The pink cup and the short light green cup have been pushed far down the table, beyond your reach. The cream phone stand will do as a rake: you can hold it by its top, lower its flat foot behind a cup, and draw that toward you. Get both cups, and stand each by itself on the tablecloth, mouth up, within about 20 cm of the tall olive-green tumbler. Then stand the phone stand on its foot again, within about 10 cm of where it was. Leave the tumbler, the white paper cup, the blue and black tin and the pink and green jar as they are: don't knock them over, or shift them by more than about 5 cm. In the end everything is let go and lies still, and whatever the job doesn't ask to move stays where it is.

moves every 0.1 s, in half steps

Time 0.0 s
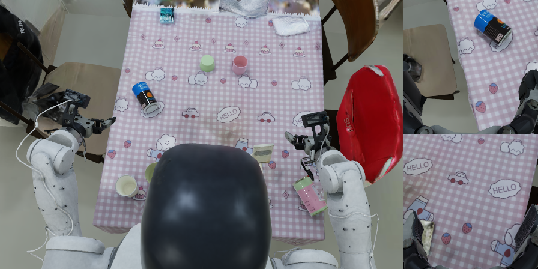C570 R592756347482557580598501522121e610733220 L421749360525557578595501468120e416745239

R492488501485500496500
R484478500469500494500
R479458507469498492500
R481458509468498490500
R483460508468500490500
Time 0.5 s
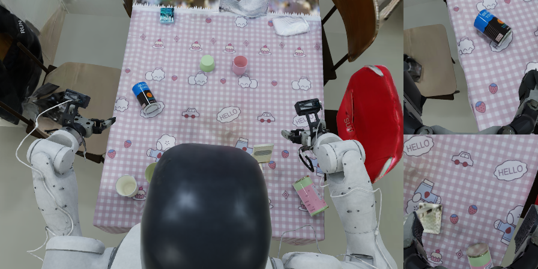C570 R588752346486579560598501521121e617726237 L421749360525557578595501468120e416745239

R483460510469500492500e527444599
R481460511467500492500e531424597
R489462509466500490500
R487460510468500490500
R495460507466500488500e523348580
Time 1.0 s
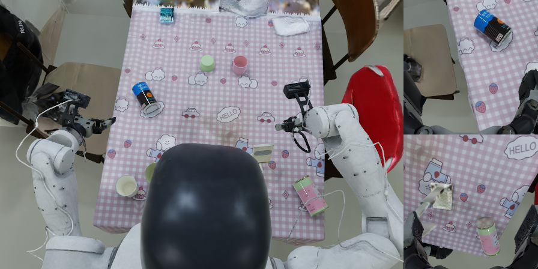C570 R581746346490594531598504521121e623704260 L421749360525557578595501468120e416745239

R497458506464500487500e502342578
R499454506464502485500e480334579
R493452505462504485500e460334578
R492448501462506485500e437336573
R480452488468506484500e431358557
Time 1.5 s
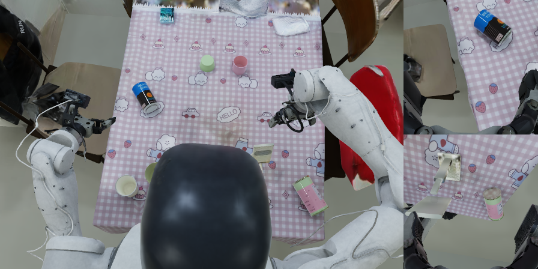C570 R575739344495600500598505521121e618673277 L421749360525557578595501468120e416745239

R469462478474506485500
R473480481483504490500
R474496473499502494495
R464508458508504499495
R457512449508502503500e513476474
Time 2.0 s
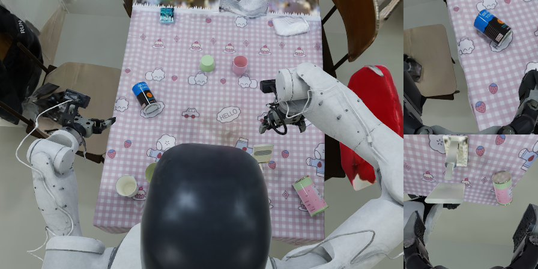C570 R565736335501600491599501516116e611659280 L421749360525557578595501468120e416745239

R472506467506500501500e502470482
R484504474508500499500
R479506475510502501500
R478508473508502501500
R481504480506500501500e502484488
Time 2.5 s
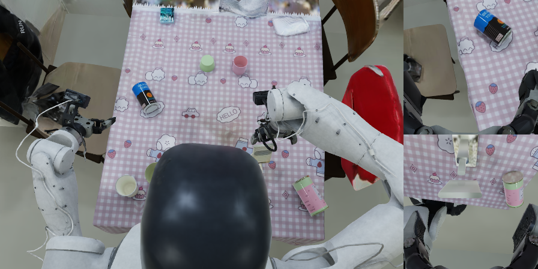C570 R560739328500600498599500514116e613656276 L421749360525557578595501468120e416745239

R486504484504500501500e500482488
R492502489506500499500
R492502489
R492502489504502501500
R491502489
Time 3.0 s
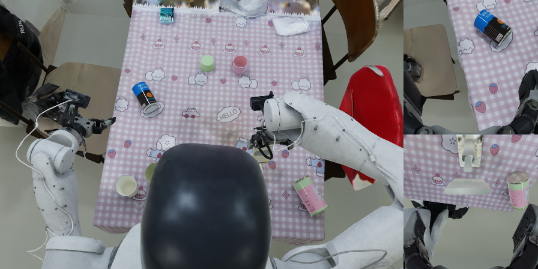C570 R557740325500600502599500513116e613655274 L421749360525557578595501468120e416745239

R491502489504500501500e499488492
R493500495e495484495
hold
hold
hold
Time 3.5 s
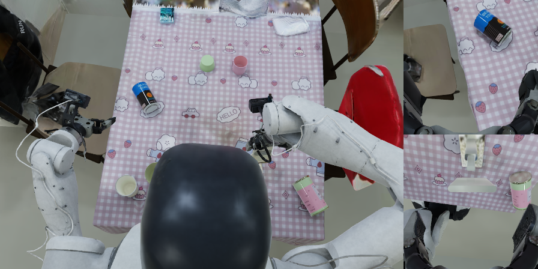C570 R556740324499600504599500513116e613653274 L421749360525557578595501468120e416745239

hold
R498520500500500500494
R498540500500500500494
R499556496498500500493
R500554498
R499546496
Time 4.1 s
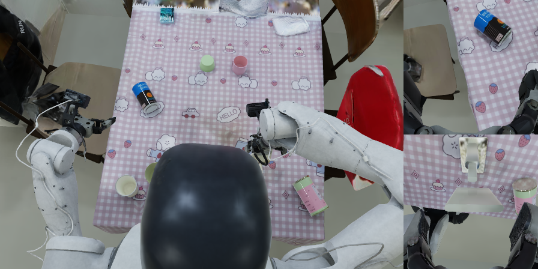C570 R556749325499600504599501514108e613657276 L421749360525557578595501468120e416745239

R502526498
R502522500
R502524502e491500509
R502524500e489498509
R502518502
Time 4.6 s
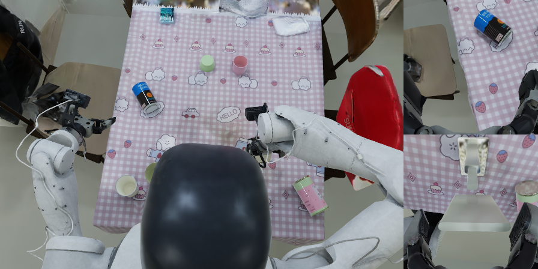C570 R556755324499600504599501514108e612658278 L421749360525557578595501468120e416745239

R501514504
R500518500
R500518500
R502516498
R502510498498500500460
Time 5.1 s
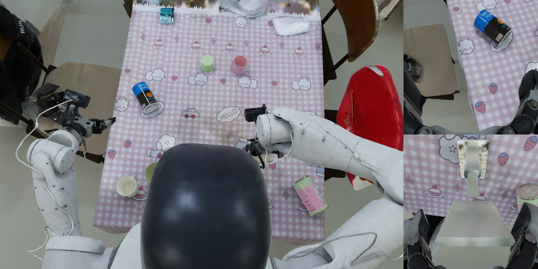C570 R555758325499600504599501514101e611660279 L421749360525557578595501468120e416745239

R502504500498500500460e494494503
R502502500500500498460e494494503
R502502498500500498460
R502502498500500500460
R502502500500500500460
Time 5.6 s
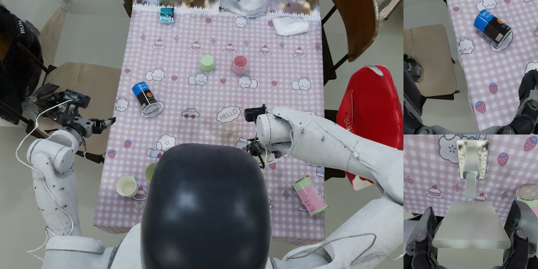C570 R556758325499600504599501514088e611659280 L421749360525557578595501468120e416745239

hold
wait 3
R499478508
R498454518502502500490
R490442546518506498490
R484444563528510498490
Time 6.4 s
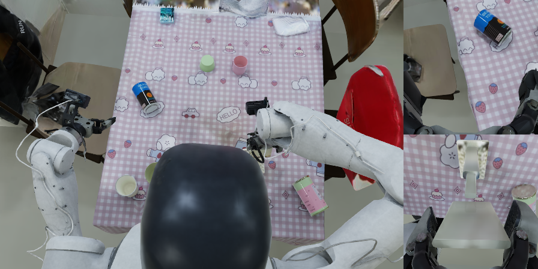C570 R555751330501600510599498510088e610656279 L421749360525557578595501468120e416745239

R476454566532510498490
R475464568534512498490
R479480541520508499490
R479486539520508499490e483494512
R476480560532512498490e470486520
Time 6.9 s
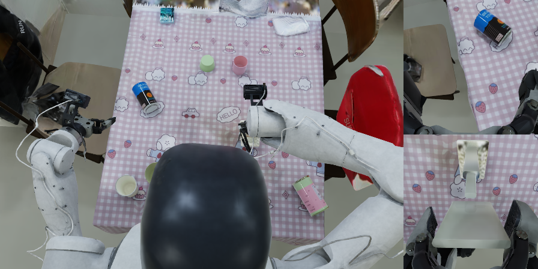C570 R550745344505594534600495499088e607656282 L421749360525557578595501468120e416745239

R483482541522506497490
R481486541520508497490
R476486560530514496490
R484484546524508495490
R484488545522506495490
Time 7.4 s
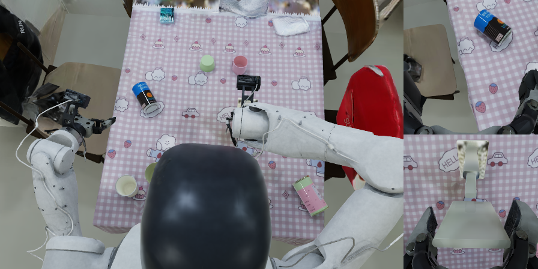C570 R545743356511585552599494489088e597652287 L421749360525557578595501468120e416745239

R476490562530512496490e445492527
R478494545522508497490
R479500543520508497490
R474498560528512498490e452524533
R472500546522508499490e451512525
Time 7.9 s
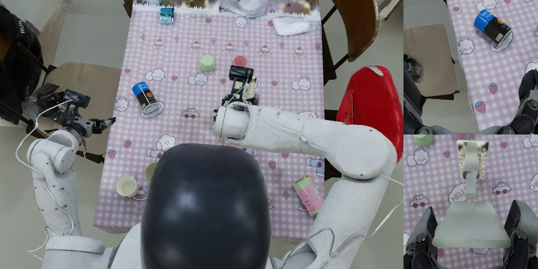C570 R540743369519571568597495478088e585654294 L421749360525557578595501468120e416745239

R474504546520506497490
R474504562526510497490
R473506554522510499490
R481508553518508500490e440516518
R488506566520506497490e433514515
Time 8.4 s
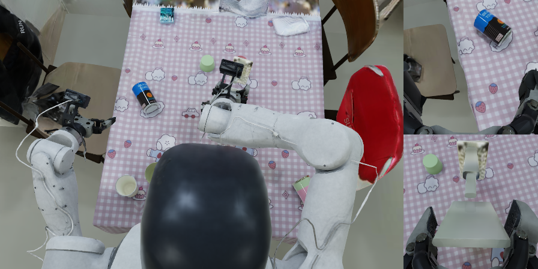C570 R534745382525557578595498470088e573661300 L421749360525557578595501468120e416745239

R496502575521506493490
R506504574516506498490
R513508571510502499490
R519504568510502499490e458516505
R512500547508502499490e462506501
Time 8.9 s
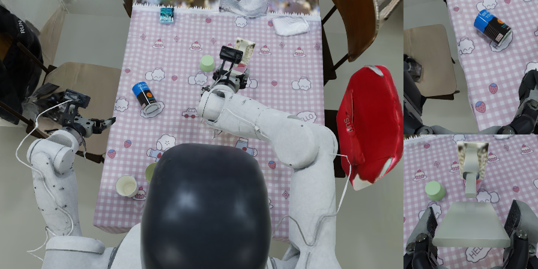C570 R536748399529548583595499468088e562668303 L421749360525557578595501468120e416745239

R513496539506500497490
R513498539
R515498536504502497490
R508496531
R505498524
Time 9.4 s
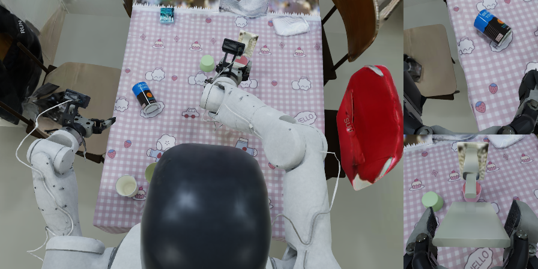C570 R539749407530546584594498467088e558672303 L421749360525557578595501468120e416745239

R505496520
R504494518504500499490
R504494518e486502500
R504496518e484502500
R506492517
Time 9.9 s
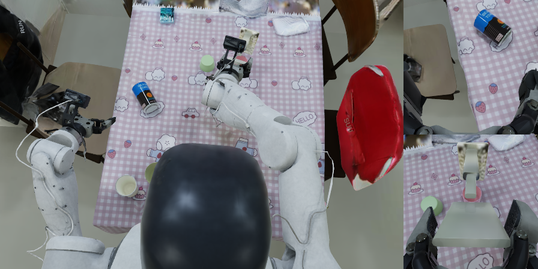C570 R540749411530545584595498467088e556674303 L421749360525557578595501468120e416745239

R504492514
R501494508
R499494504
R499492504
R499492504
R499494504
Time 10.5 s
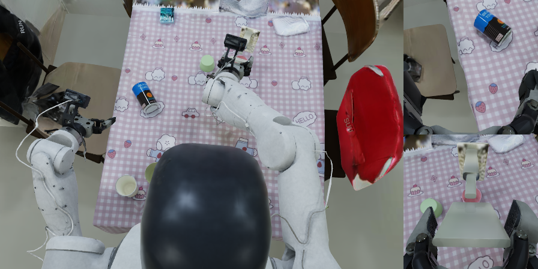C570 R541749412530545584594498467088e555674303 L421749360525557578595501468120e416745239

R498494502
hold
hold
hold
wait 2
R500526500502500500490
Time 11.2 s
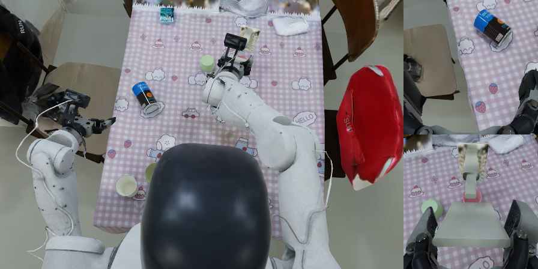C570 R541749413530544585594499467088e555675303 L421749360525557578595501468120e416745239

R500552502504500497490
R502578498
R502582498501500496490
R502556498
R496544486
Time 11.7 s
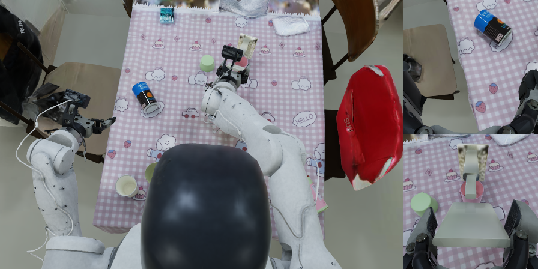C570 R541763412531542586594497467088e552688303 L421749360525557578595501468120e416745239

R493536481
R490526469e518506502
R485512460496500501490e525486505
R484494458487502506490
R484478458481502509490
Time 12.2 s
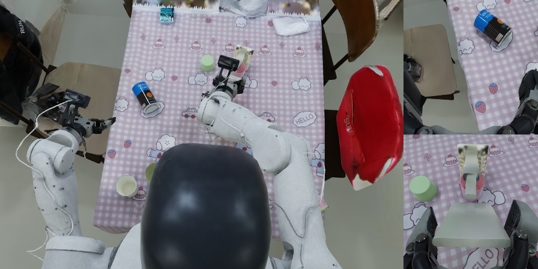C570 R537766403531547583594497467088e555685304 L421749360525557578595501468120e416745239

R482468458481502509490
R482470456479502509490
R478474454479502509490
R480472456481504509490
R480476454479504509490e492440489
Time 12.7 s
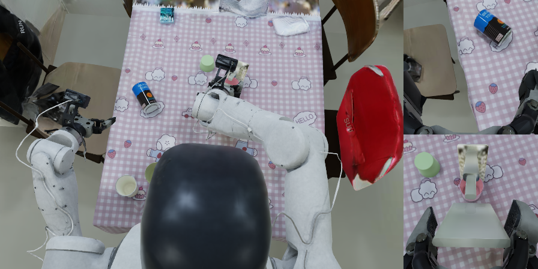C570 R532760391528565571593498464088e559671303 L421749360525557578595501468120e416745239

R480478456479502509490e486438488
R483476460483500506490
R483480460481502509490
R482486456479504509490
R480484458481504509490e482456484
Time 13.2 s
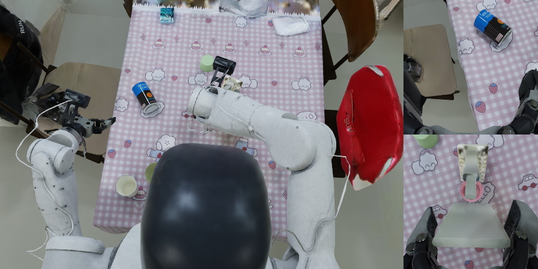C570 R526756379524579556593499463088e558659301 L421749360525557578595501468120e416745239

R480488458479502509490e478456483
R485484464481502507490
R495490480490502503490
R491496481491502505490
R490498473487502506490e482478488
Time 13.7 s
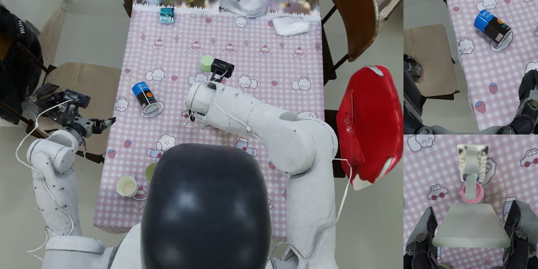C570 R523754371519588544592499461088e556653298 L421749360525557578595501468120e416745239

R489496475487502506490e478474485
R499494490
R499498492496502503490
R496500486495502505490
R494500485493502505490e487488492
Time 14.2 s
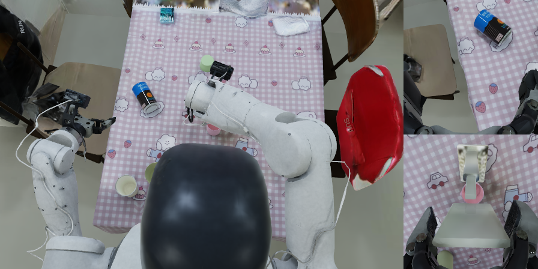C570 R521754367517591538592500460088e553650296 L421749360525557578595501468120e416745239

R494500485492502503490e483488490
R498498488494500501490
R499498490494502503490
R499500494
hold
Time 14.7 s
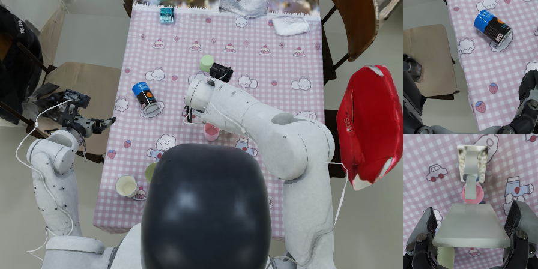C570 R520754365515593534592499460088e552648295 L421749360525557578595501468120e416745239

hold
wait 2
R508486517500498500490
R515472536504498499490
R515470540516488498490
R508478531524476499490
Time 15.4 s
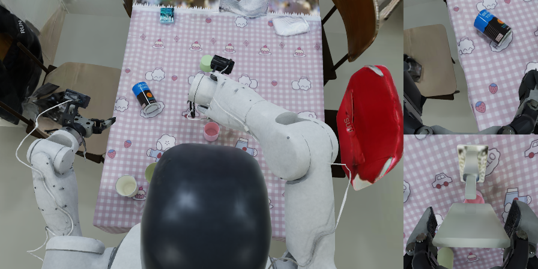C570 R521749371513590542594502467088e553647294 L421749360525557578595501468120e416745239

R507488519526472499490
R510490517526474499490
R512494517526474497490
R514498518526472497490
R517502520526472499490
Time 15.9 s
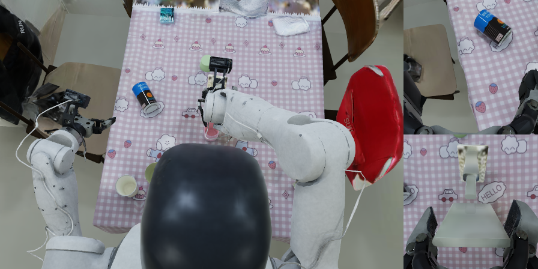C570 R522747377499576565600506494088e559643293 L421749360525557578595501468120e416745239

R521502521526474499490
R523506523526474499490
R523512523526474499490e536522513
R525518525524474497490e537532517
R524520531524474499490
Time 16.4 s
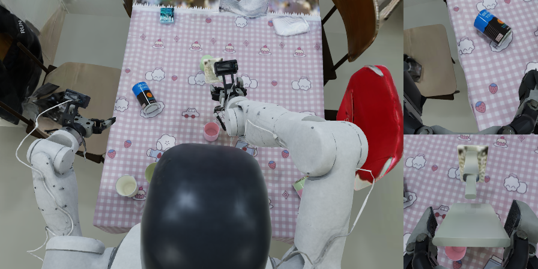C570 R526747383483560578598504518088e566646295 L421749360525557578595501468120e416745239

R520520548526476499490
R520522562526476499490
R513518541516486500490
R506518544508496501490
R485514558508494501490
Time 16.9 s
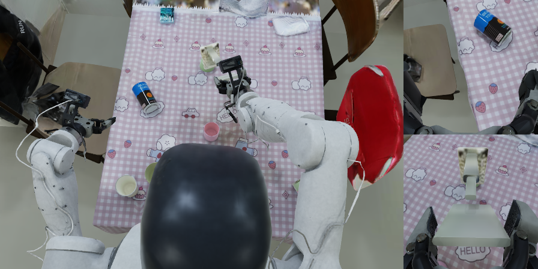C570 R528750398469544584594499535088e567658300 L421749360525557578595501468120e416745239

R484514565510494501490e501564520
R489514542506496501490e506548513
R490512534504500501490
R484508534
R482508531502498502490
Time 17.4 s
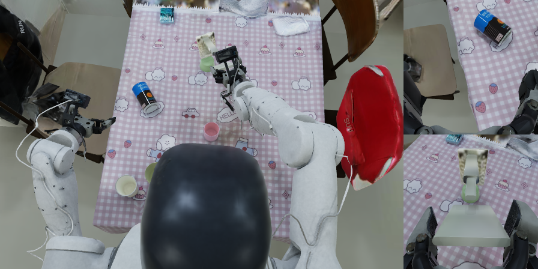C570 R525752409467540586593497537088e565669303 L421749360525557578595501468120e416745239

R487506526
R488508520
R488504516502500502490
R490504513
R492506513
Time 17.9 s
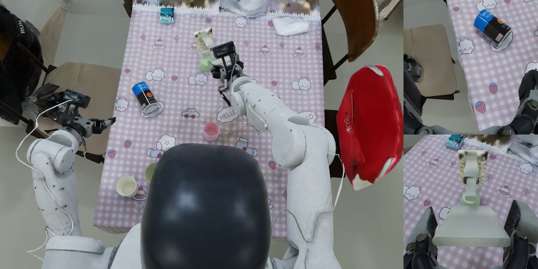C570 R523753414467538586593497537088e563675304 L421749360525557578595501468120e416745239

R492504513
R491504511
R493504507
R494504503
R496502501
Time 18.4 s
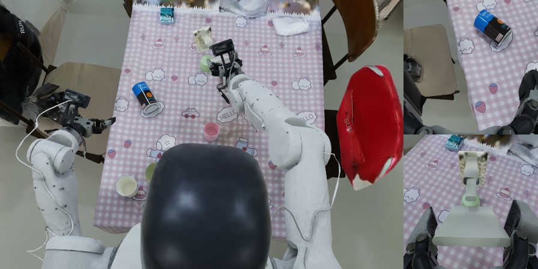C570 R523753416467538586593497537088e562677304 L421749360525557578595501468120e416745239

R496502499
R496502499
R496502499
hold
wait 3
R500520500511500509490
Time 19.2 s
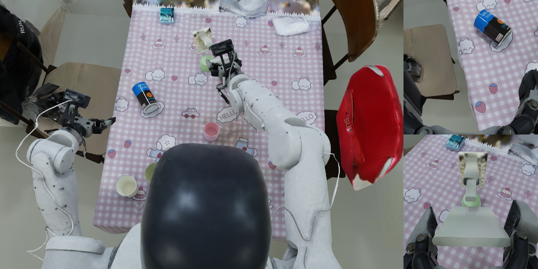C570 R522753416466536587593498537088e562679304 L421749360525557578595501468120e416745239

R500542502520500516490
R505576493509502509490
R505582493
R508550481
R513524464498498498490
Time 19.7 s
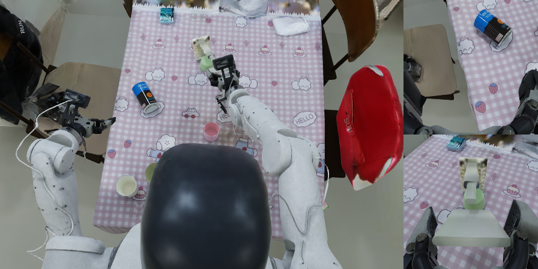C570 R522767413464528589593502537088e562692303 L421749360525557578595501468120e416745239

R521500457491500495490
R525480458489500493490e545428504
R524470452485500494490e550420499
R527472446483500496490
R523470443483498494490
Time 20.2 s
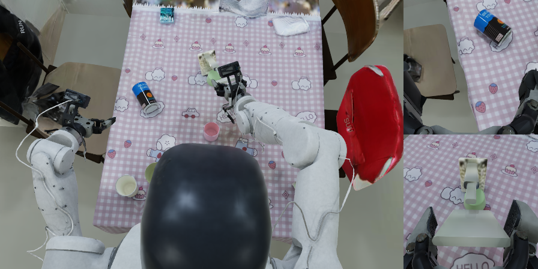C570 R528764400465541584593502537088e571675303 L421749360525557578595501468120e416745239

R527474444483500492490
R527474446483500492490
R527478446485500492490
R518484467491500495490e526466486
R514488472491500495490e526474486
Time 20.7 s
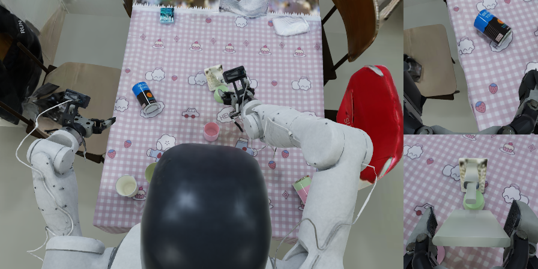C570 R533760388468554578593501537088e577661299 L421749360525557578595501468120e416745239

R516488468489500495490
R514486468492500497490
R512488482
R510494485494500497490
R512494482494500497490
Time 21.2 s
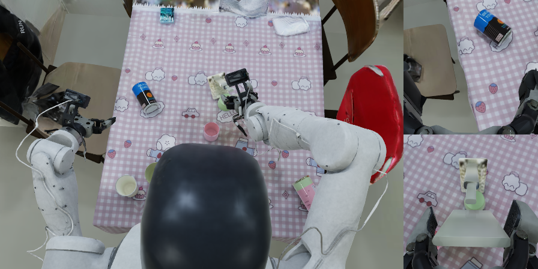C570 R535758382469560574593501538088e580655297 L421749360525557578595501468120e416745239

R510492483496500497490
R510494485
R510496487496500499490
R510496487496502497490
R508494487496500497490
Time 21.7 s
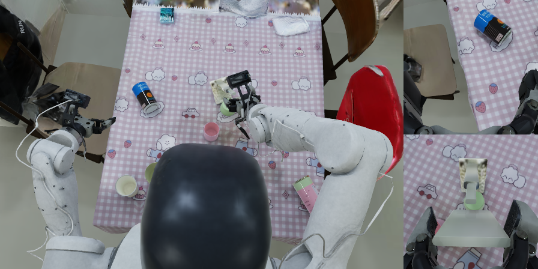C570 R537757378470563572593501537088e581652295 L421749360525557578595501468120e416745239

R505496489
R505498495
R504500499
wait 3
R494478517
R486460532500498498490
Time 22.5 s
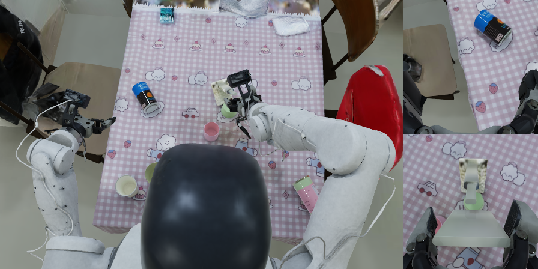C570 R537757378471565570593501538088e581651294 L421749360525557578595501468120e416745239

R479440543496498497490
R481436543489500493490
R482430545487500494490
R486454530494500497490e497492496
R499466492490502497490e510484487 L524508499496504503500
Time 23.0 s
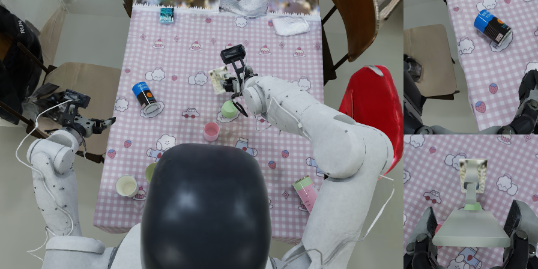C570 R534742386474573563593500538088e577644292 L422750360525557578595502468120e417745239

R512476456477506495490 L550516497495508505500
R515478448481508494490 L568518499493512505500
R517488445485506496490 L572522499493514505500
R518502437485506496490 L570520499493514505500
R520502441487506496490e527484476 L570520497493512505494
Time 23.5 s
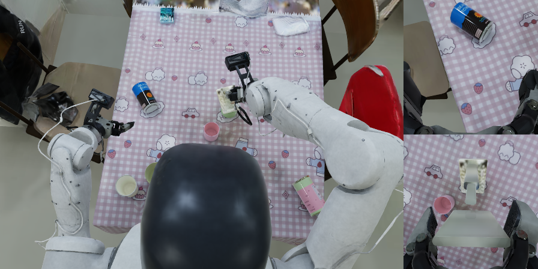C570 R539740372481583552595501532088e579637286 L438755359530564571591504458119e418745242

R520504441488506498490e531488478 L570520499493512505494
R518504441486506500490 L574522498490514503500e499498522
R511502462492504499490 L548514500494508503500e490496515
R513502464492504497490 L544514500495508505500
R518506449487506496490 L558520498493512505500
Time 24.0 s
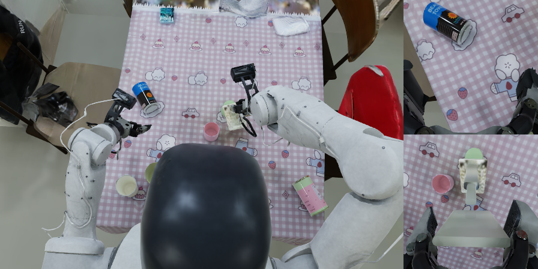C570 R543741360485588544596502528088e584634281 L452760359533569564586504450115e419745246

R522508441485506496490 L572522499493514505500
R513504462492504499490e520496485 L546514500496508503500
R515504462492504499490e524500487 L548514500494508503495
R518508449488506498490 L558520498493510505495e498494531
R520510441485506496490 L574520498493514505500e501494536
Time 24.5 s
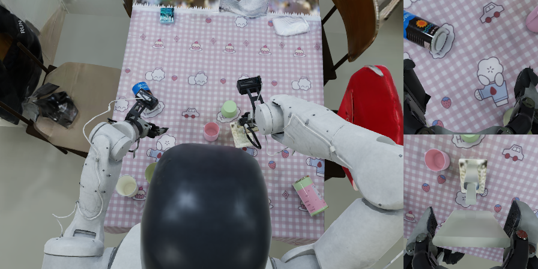C570 R548743347489593536597503523088e588632277 L467765358536574556581504442110e422745253

R513506462492504497490 L544514498495510505500
R515506462492504497490 L546514498495508505500
R522508449490506497490 L558520498493510505500
R526512438485506496490e528500480 L574522498493514505500e515494540
R515508460490504497490e523504489 L546514500495508505500e500492530
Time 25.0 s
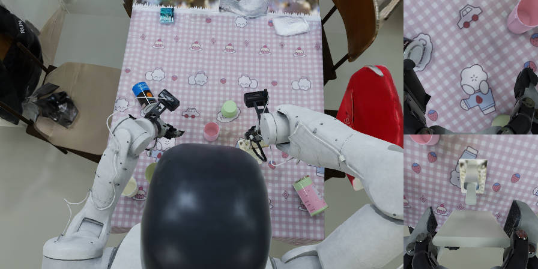C570 R553745336494596527598501518088e592631273 L481769358538579549576504435110e425744260

R508512469494504501490 L544514498495508505495
R513520462492504499490 L556520499493512505495
R520526451488504498490 L572522499491514505500
R512516468492504497490 L546512500495508505500
R504522487 L546512500496508503500e510488531
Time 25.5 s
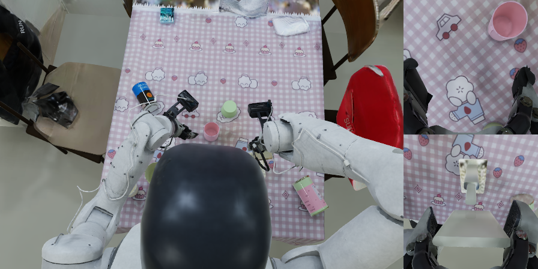C570 R556749328495598521599501515088e594631272 L495774357539583541570503428106e431743267

R499534496 L556520499493510505500e515486538
R501542494 L562520498493512507500
R503530494e510522517 L546512498495508505500
R501520496e509516511 L536512499496508503495
R497514496 L534512500496508503495
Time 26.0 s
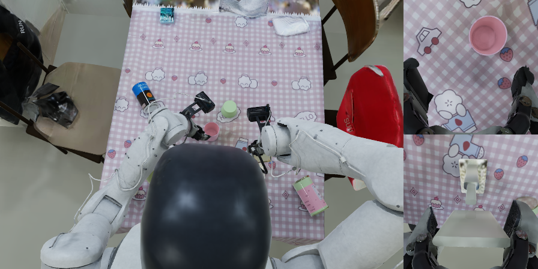C570 R556755327496598521599501515088e595635276 L506778357538586533564501423103e436740274

R498512498 L534510500496506503500e510486527
R500510500 L528508500496504503500e504484528
R500508500 L521506503499504504500
R500508500 L516506502
R500508498 L516504500498504500500
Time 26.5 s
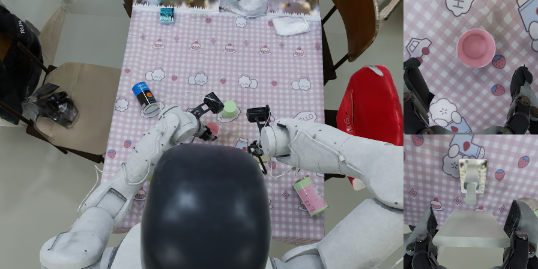C570 R556757328495598521599501515088e595636277 L512780357538588530561501421101e438738279

R500506498 L514504500
R500506498 L514502500498502502500
R500506498 L516504500e498488518
R500506498 L510502501e492488517
R500504500
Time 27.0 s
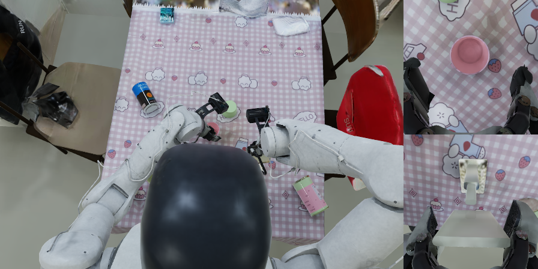C570 R556758327495598521599501515088e595637277 L516781357538588528560500420101e439736282

hold
hold
R500504498
hold
hold
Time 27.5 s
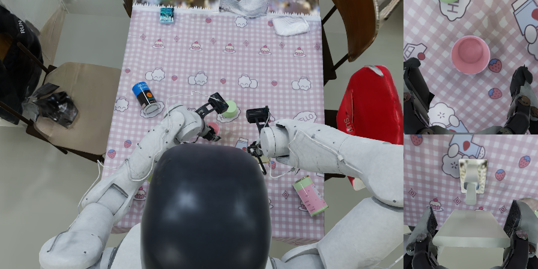C570 R556758327496598521599501515088e595637278 L515781357537588528560500420101e439736282

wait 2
R500502500 L504520503
R500504500 L509540505500502500500
R500504498500500500521 L511554505498504500495
R501504496500500500521 L511558507498502500495
R501486494498500500518 L511560507500500502495
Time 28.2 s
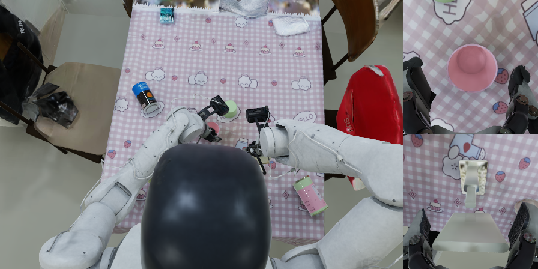C570 R556758327496598521599501515106e595637277 L518792359538588528559500419096e441735282

R501468496 L513560504
R502450500 L508534501
R500446498 L502510498
R498456498
R498464498e515490476
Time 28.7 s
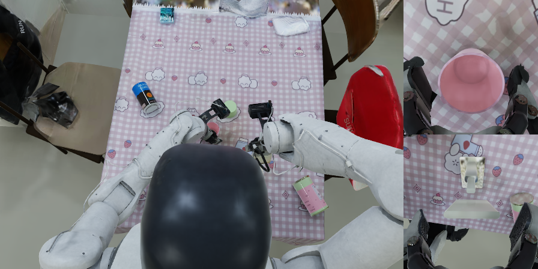C570 R556748327496598521599501515108e595632271 L518798359537588528559500419095e444735282

R497470496e515494478
R498472498
R499478496
R500480498
R500484498
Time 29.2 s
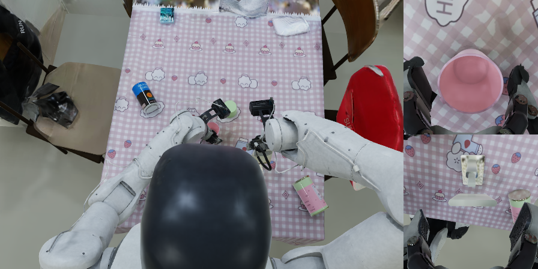C570 R556743327496598521599501515108e597630268 L519798359538588528559501419095e444735282

R500484498
R500484498
R498484498
R498490498 L500500500500500500460
R498494498 L500500500500500500460
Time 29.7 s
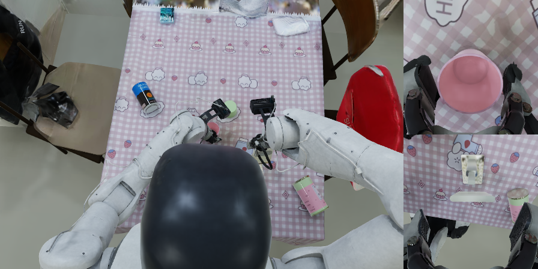C570 R556740327496598521599501515108e597629266 L519798359538588528559501419081e444735282

R499498496 L500500500500500500460
L500500500500500500460
L500500500500500500460
L500500500500500500460
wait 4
L498476498
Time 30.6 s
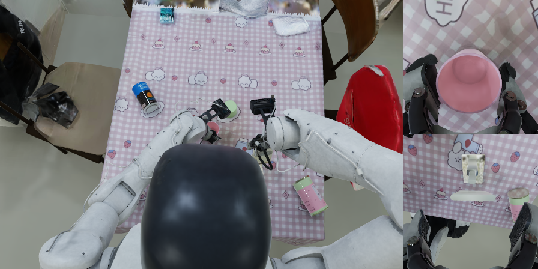C570 R556740326496598521599501515108e597629266 L519797359537588528559501419068e443736282

L497452494
L489448477
L480456454
L480470452
R494500515504498499500 L479484448
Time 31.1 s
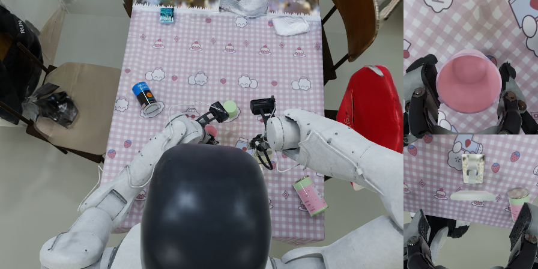C570 R556740327496598521599501515108e597629266 L516786350538588528559501419068e437738277

R490500530506498501500 L474496439
R487500540506498501500 L469502431
R491502525 L482502458
R487506536506496501500 L482504458e461502483
R481508553510496501500 L476504443e450502474
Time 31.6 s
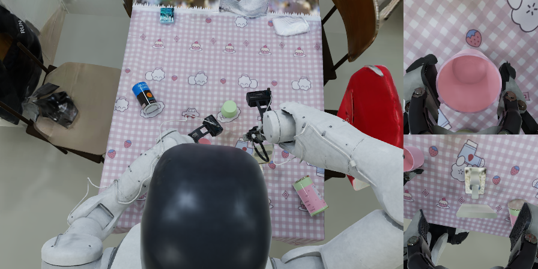C570 R553740335494596526599502517108e595631270 L510786337538588528559501419068e428742269

R480510561510496501500 L471508431
R478518561510494503500e495532541 L482524454
R476526566512496502500e496540545 L491542477
R476528560510498503500 L494546487
R477534557508496501500 L493540491
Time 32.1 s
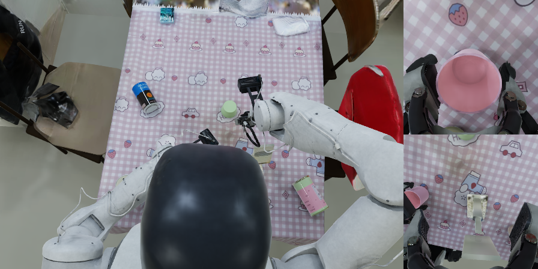C570 R547744351491593535598502521108e592638280 L507793329538588528559501419068e422743262

R477542557508494501500 L496532497e492496503
R479544553508496501500 L496528501e493496505
R482550549508498501500e491550541 L496516503
R482556547508496501500e493556539 L496506501
R483558541506496503500
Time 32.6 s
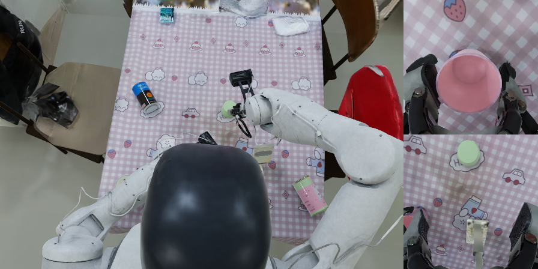C570 R543756364489590542597501524108e588649290 L507798328538588528559500419068e421743262

R483560537506498501495
R485564536506498501495
R484564534504496501500
R486564534504498501500
R486564534506498501500
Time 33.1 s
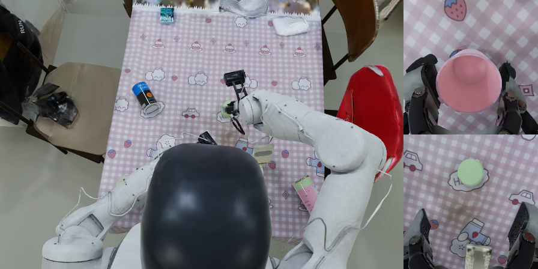C570 R539771374486587547596501526104e583661298 L507798328538588528559501419068e421743262

R486560530506498499500e488564520
R492538517e496546513
R492532513502500502500
R494530519
R490532515502498502500
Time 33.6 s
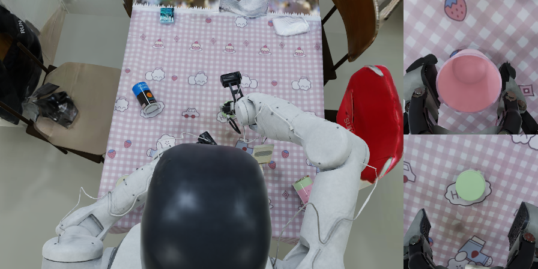C570 R538780379486586549596500527104e581672301 L507798328538588528559501419068e421742262

R492526513
R495520511
R495516509502500500500 Le493494509
R495516507 Le493494509
R495516507502498500500
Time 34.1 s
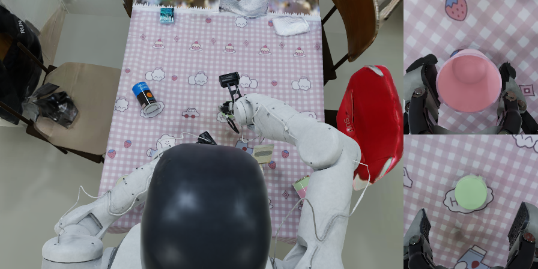C570 R537784381485585550596500528104e579676302 L506798328538588528559501419068e420742263

R495514509
R495514507
R496510503
R498506500
hold
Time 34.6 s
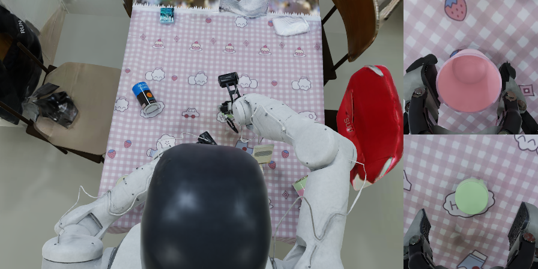C570 R536786383485585550596500528104e577678302 L507798328538588528559501419068e420742263

hold
hold
hold
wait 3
R499518504502500500495 L500500502500500500527
R497534508502500500495 L500500502500500500527
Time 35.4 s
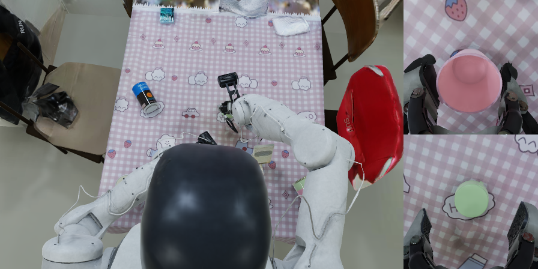C570 R536788383485585551596500528101e576680303 L506798328538588528559501419081e420742263

R495550507500500500494 L496474497500502500524
R495552509 L491452493500502500507
R499534504 L494460499
R500522502 L496468499
R501516506 L493468495
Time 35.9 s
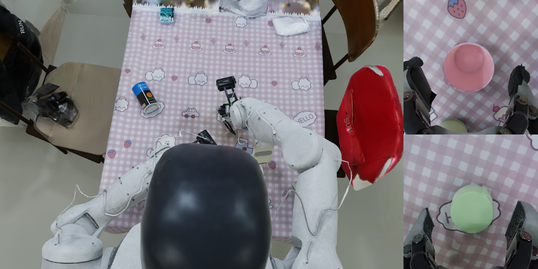C570 R535797385485584551596500528097e573688303 L505790327538588527558500419096e418741264

R498518502 L494466499
R498514502 L494472499e484488516
R500512502 L494476499e482486518
R500510500 L496480501
R500508500 L498484498
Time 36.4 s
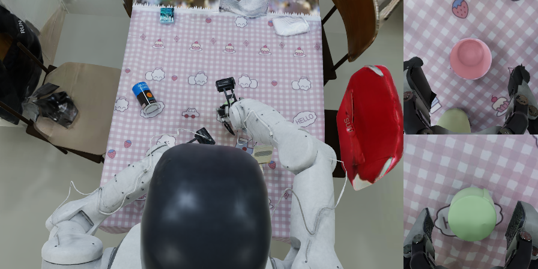C570 R535800386485584551596500528097e571692303 L504784326538588528558501419096e415739267

R500508500 L497486496
R500508500e506512497 L496486499e486488514
R500508500 L496484501e482484518
R500504500500502502460 L498490502
R502502502500500500460 L500496500
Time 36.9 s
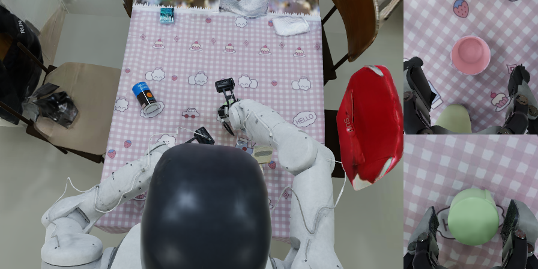C570 R535801386485584552596500529075e571694303 L503781326538588528558501419096e413737269

R502500500500500500460
R502500500500500500460
R500500500500500500460
R500500500500500500460
R500500500500500500460
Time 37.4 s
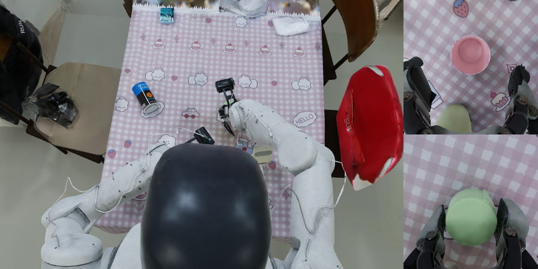C570 R535801386485584552596500529063e572693302 L503781326538588528558501419096e412737269

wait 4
R500474498497502506490
R500450498493504511490
R499426504492506517490
R494420503489508524490 Le490488513
R496438503492506519490 Le488486518
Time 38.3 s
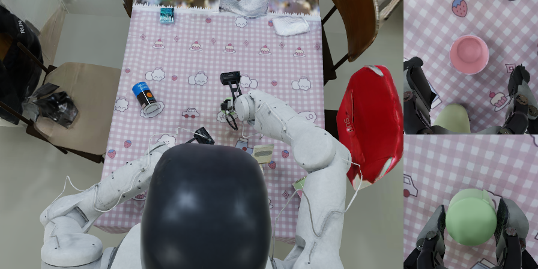C570 R534789385476586546596515524063e579685302 L503781326538588527558500419096e412736270

R494442501491506523490e541482489
R489440489486508530490e547488486
R489436495486510532490
R487442494484510532490
R489448493484510532490 L504480514500498486500e475482509
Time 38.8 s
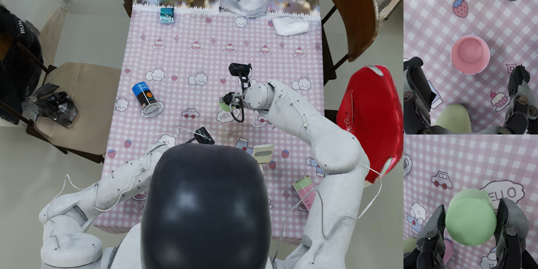C570 R531775382456582536590542513063e589682299 L504780326540587527558499419096e410735270

R491448495484510532490 L506458529504498471500e464480499
R491450495484510532490 L502448544508496467500
R491450495486510532490 L503448540505496465500
R491454491484510532490 L501448542505498463500
R489456489484510532490e528518484 L501446542505498463500
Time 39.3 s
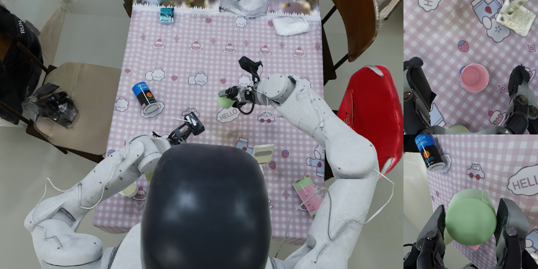C570 R528763379436571529574567498063e595683296 L506766336566568532556484419096e404732267

R489456491484510530490e528522484 L498450545504496465500
R491454489482512533490 L500450542503496463500
R489454491484510532490 L500450544505496463500
R491456489484510532490 L500452542504496465500
R489456489482510533490 L501450542504496465500
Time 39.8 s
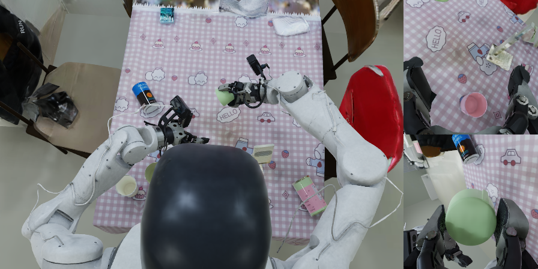C570 R525751376420554526550584480063e601687292 L508751346584541536549470418096e403733265

R490456487482510531490 L504448544505496463500e524516495
R490456487484510530490 L504448544503496463500e528518496
R490456487484508532490 L504450544503496461500
R490456487484508532490 L504448544505496461500
R488456487482510533490 L504448544503498463500
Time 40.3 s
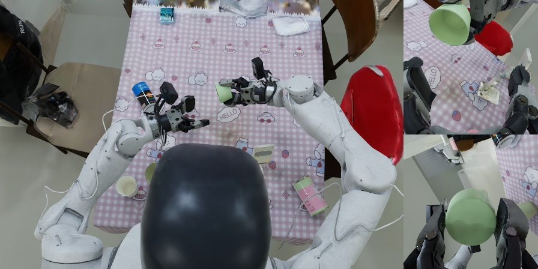C570 R522739373409533526522590463063e606691288 L509737356592507538538458417096e410737265

R488456487482510533490e517528480 L504446544503498463500
R490458487484508530490e517530480 L504444546505496463500
R491456489484510532490 L504446546505496463500
R491456489482510533490 L504446546503498463500
R493476491490504519490 L502470528501498480500
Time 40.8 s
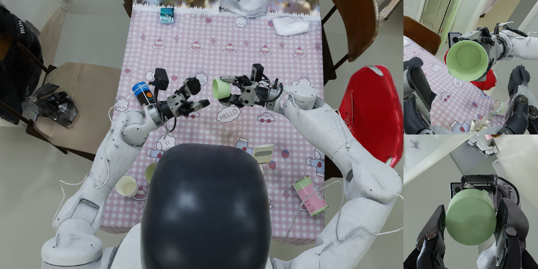C570 R520728370405511530494586449063e610696284 L511723366589476539524451416096e420739270

R497496496 L500492512
hold
hold
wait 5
L523504503498502502500
L539508507
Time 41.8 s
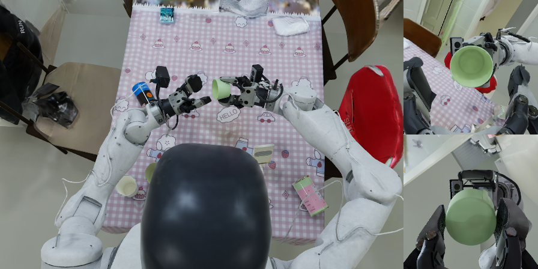C570 R520728370405510530493586449063e610696283 L513723368589476540524451416096e422739272

L539506505501504504500
L531506504
L527506505499502504500
L522506501
L516504502
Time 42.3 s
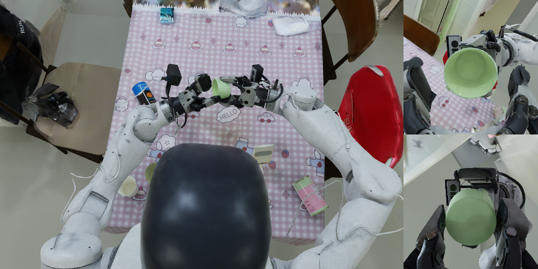C570 R520728370405510530493586449063e610696283 L520724369590478539524451416096e426738275

L516504502
L516504502500502502500
L514504500
L514504500
L510502501
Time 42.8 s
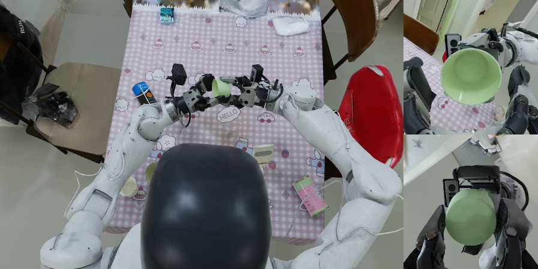C570 R520728370405510530493586449063e610696283 L523725370590479538524451416096e428738276

L504500499500500502460
L502500500500500502460
L502500498500502502460
L500504498500500502460
L500504498500500500460
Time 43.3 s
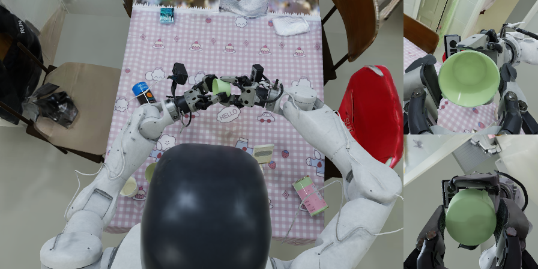C570 R520728370405510531493586449063e610696283 L524725370590480538524452416070e429738277

L500504498500500500460
hold
hold
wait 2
R500498500500500500538
R500498500500500500538
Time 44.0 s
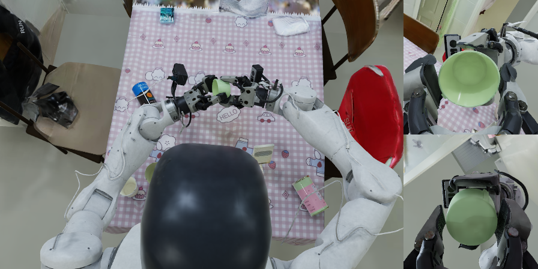C570 R519728370405510530493586449077e610696283 L524725370590480538524452416070e429738276

R500498502500500500533
R502500502500500498513
hold
hold
hold
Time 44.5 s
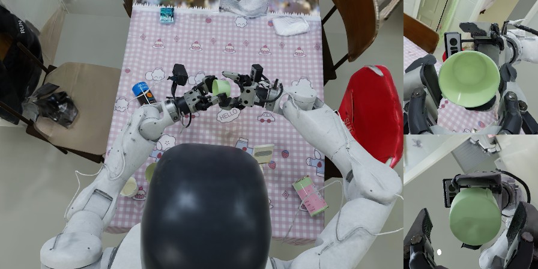C570 R519727370405510530493586449100e610696283 L524726369590480538524451416070e428738276

hold
R527508505 L473494497
R552512509 L447490493498500502490
R568518513 L444510489498500512490
R570520511 L456528486499500522490
R570522511 L460536485497500523490
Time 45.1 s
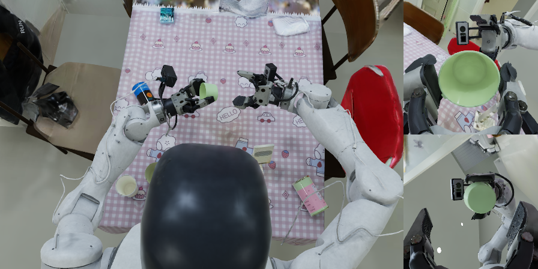C570 R533730372405510530494586449100e611697282 L513728367592490538529453417070e419737273

R541514507 L464546485496500529490
R512508502e501512496 L468560484496500535490
R499504496e501512496 L482536488499502522490
L482540486497502523490
L476556483496500533490
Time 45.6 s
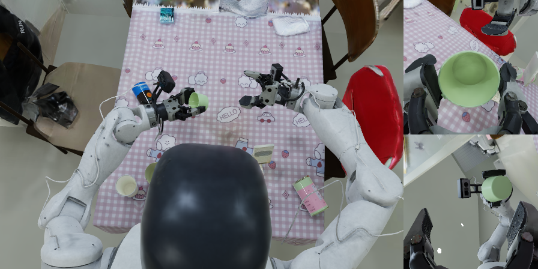C570 R537731373405511530494586449100e611698282 L507739364592512537539458418070e411735272

L482538488497500523490
L484538486497502521490
L476556485496502533490
L481538490497500523490
L482534488499500520490e496500497
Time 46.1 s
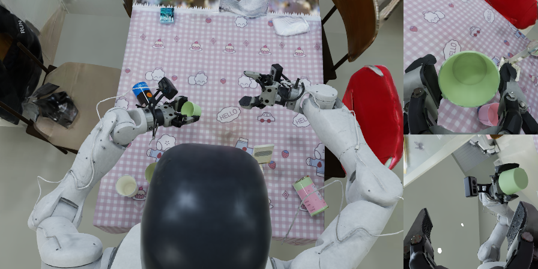C570 R536731373405511530494586449100e611698282 L500752361586537536548467419070e406732271

L476554485496502533490e494498497
L482538488497502523490
L483534490499500520490
L474554485496500533490
L484536488497502523490
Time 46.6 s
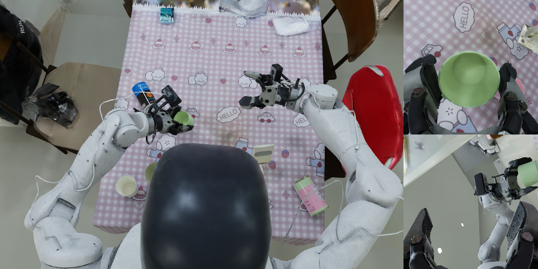C570 R537731373405511530493586449100e611698282 L494765358574559534555477420070e404731271

L485534490497502521490
L474554485496500533490
L482538488497502523490
L486534488497502521490
L472552488496500533490
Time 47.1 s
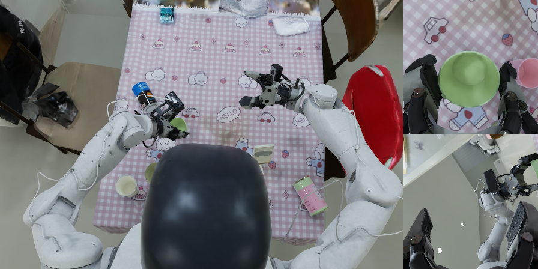C570 R537732373405511530494586449100e611698282 L488776355558576531559488420070e404730273

L484538488497502523490
L487536490499502520490
L476552489498500529490
L486544486497502521490
L495536493497502510490
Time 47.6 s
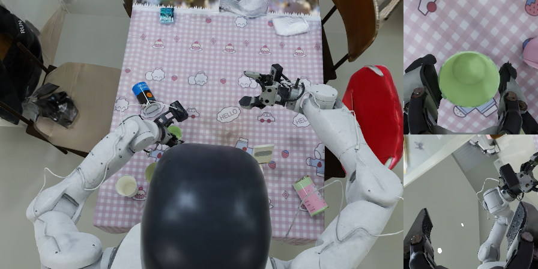C570 R537732373405511530494586449100e611698282 L483787352542586529559498419070e406730275

L496540499499500506490
L499540496499500504490e517514494
L499532496499500504490e515514492
L499526496
L500514498
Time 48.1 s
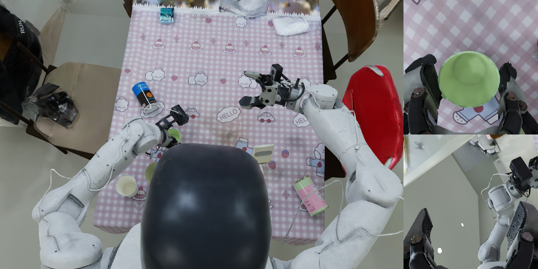C570 R537732373405511530494586449100e611698282 L482795352538588528559500420070e408732274

L502512498
L504514497
L502518498
L502518498
L502516498
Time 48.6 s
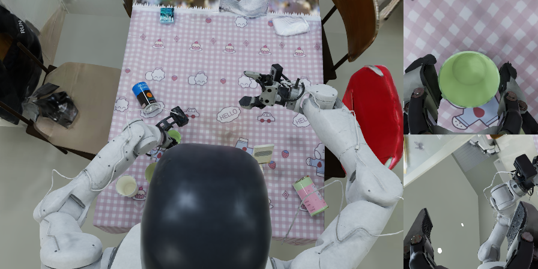C570 R537732373405511530494586449100e611698282 L482798352538588528559500420070e409732274

L504514497
L504508497
L504504497
L502504498
L502504498
L502504498
L502504498
L501504496
L501504496
L501504496500500500525
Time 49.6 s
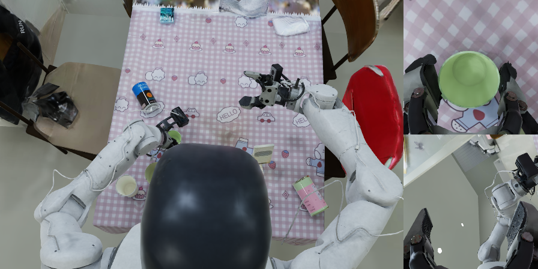C570 R537732373405511530494586449100e611698282 L482799352538588528559500420072e409732274

L501502496500500502525
L502502498498500500520
L502496502
L499496504
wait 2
L498480498
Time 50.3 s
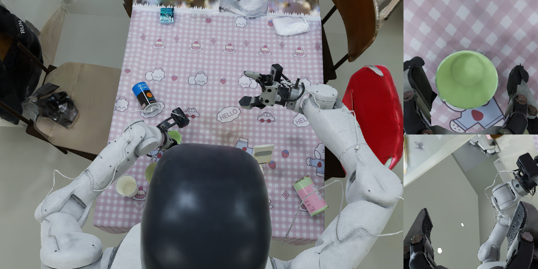C570 R537732373405511530494586449100e611698282 L483799351538588527559499420094e409732274

L496464497
L492442497
L489430495
L490418497502500500506
L489414495502500500506
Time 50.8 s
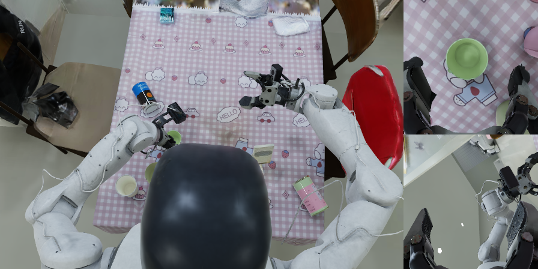C570 R537732373405511530494586449100e611698282 L480783349538589527560499420098e404730274

L494446499
L498482502
hold
hold
hold
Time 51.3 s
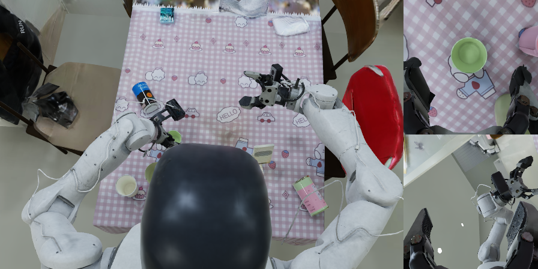C570 R537732373405511530494586449100e611698282 L480778350538588528560500420099e403728274

hold
hold
hold
hold
hold
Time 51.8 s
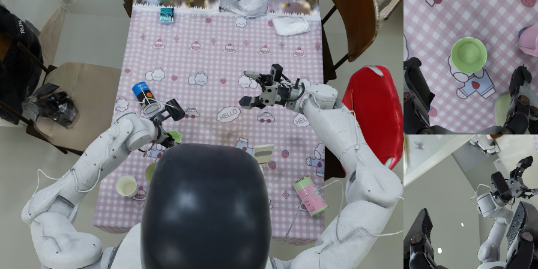C570 R537732373405511530494586449100e611698282 L480778349538588528560500420099e403728274

hold
hold
hold
hold
hold
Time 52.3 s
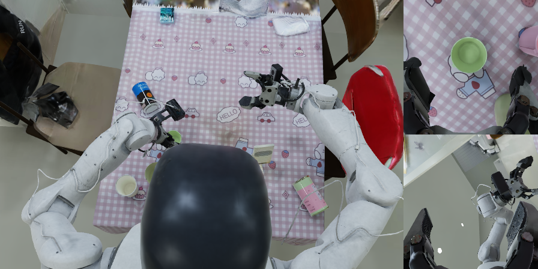C570 R537732373405511530494586449100e611698282 L480778349538588528560500420099e403728274

done
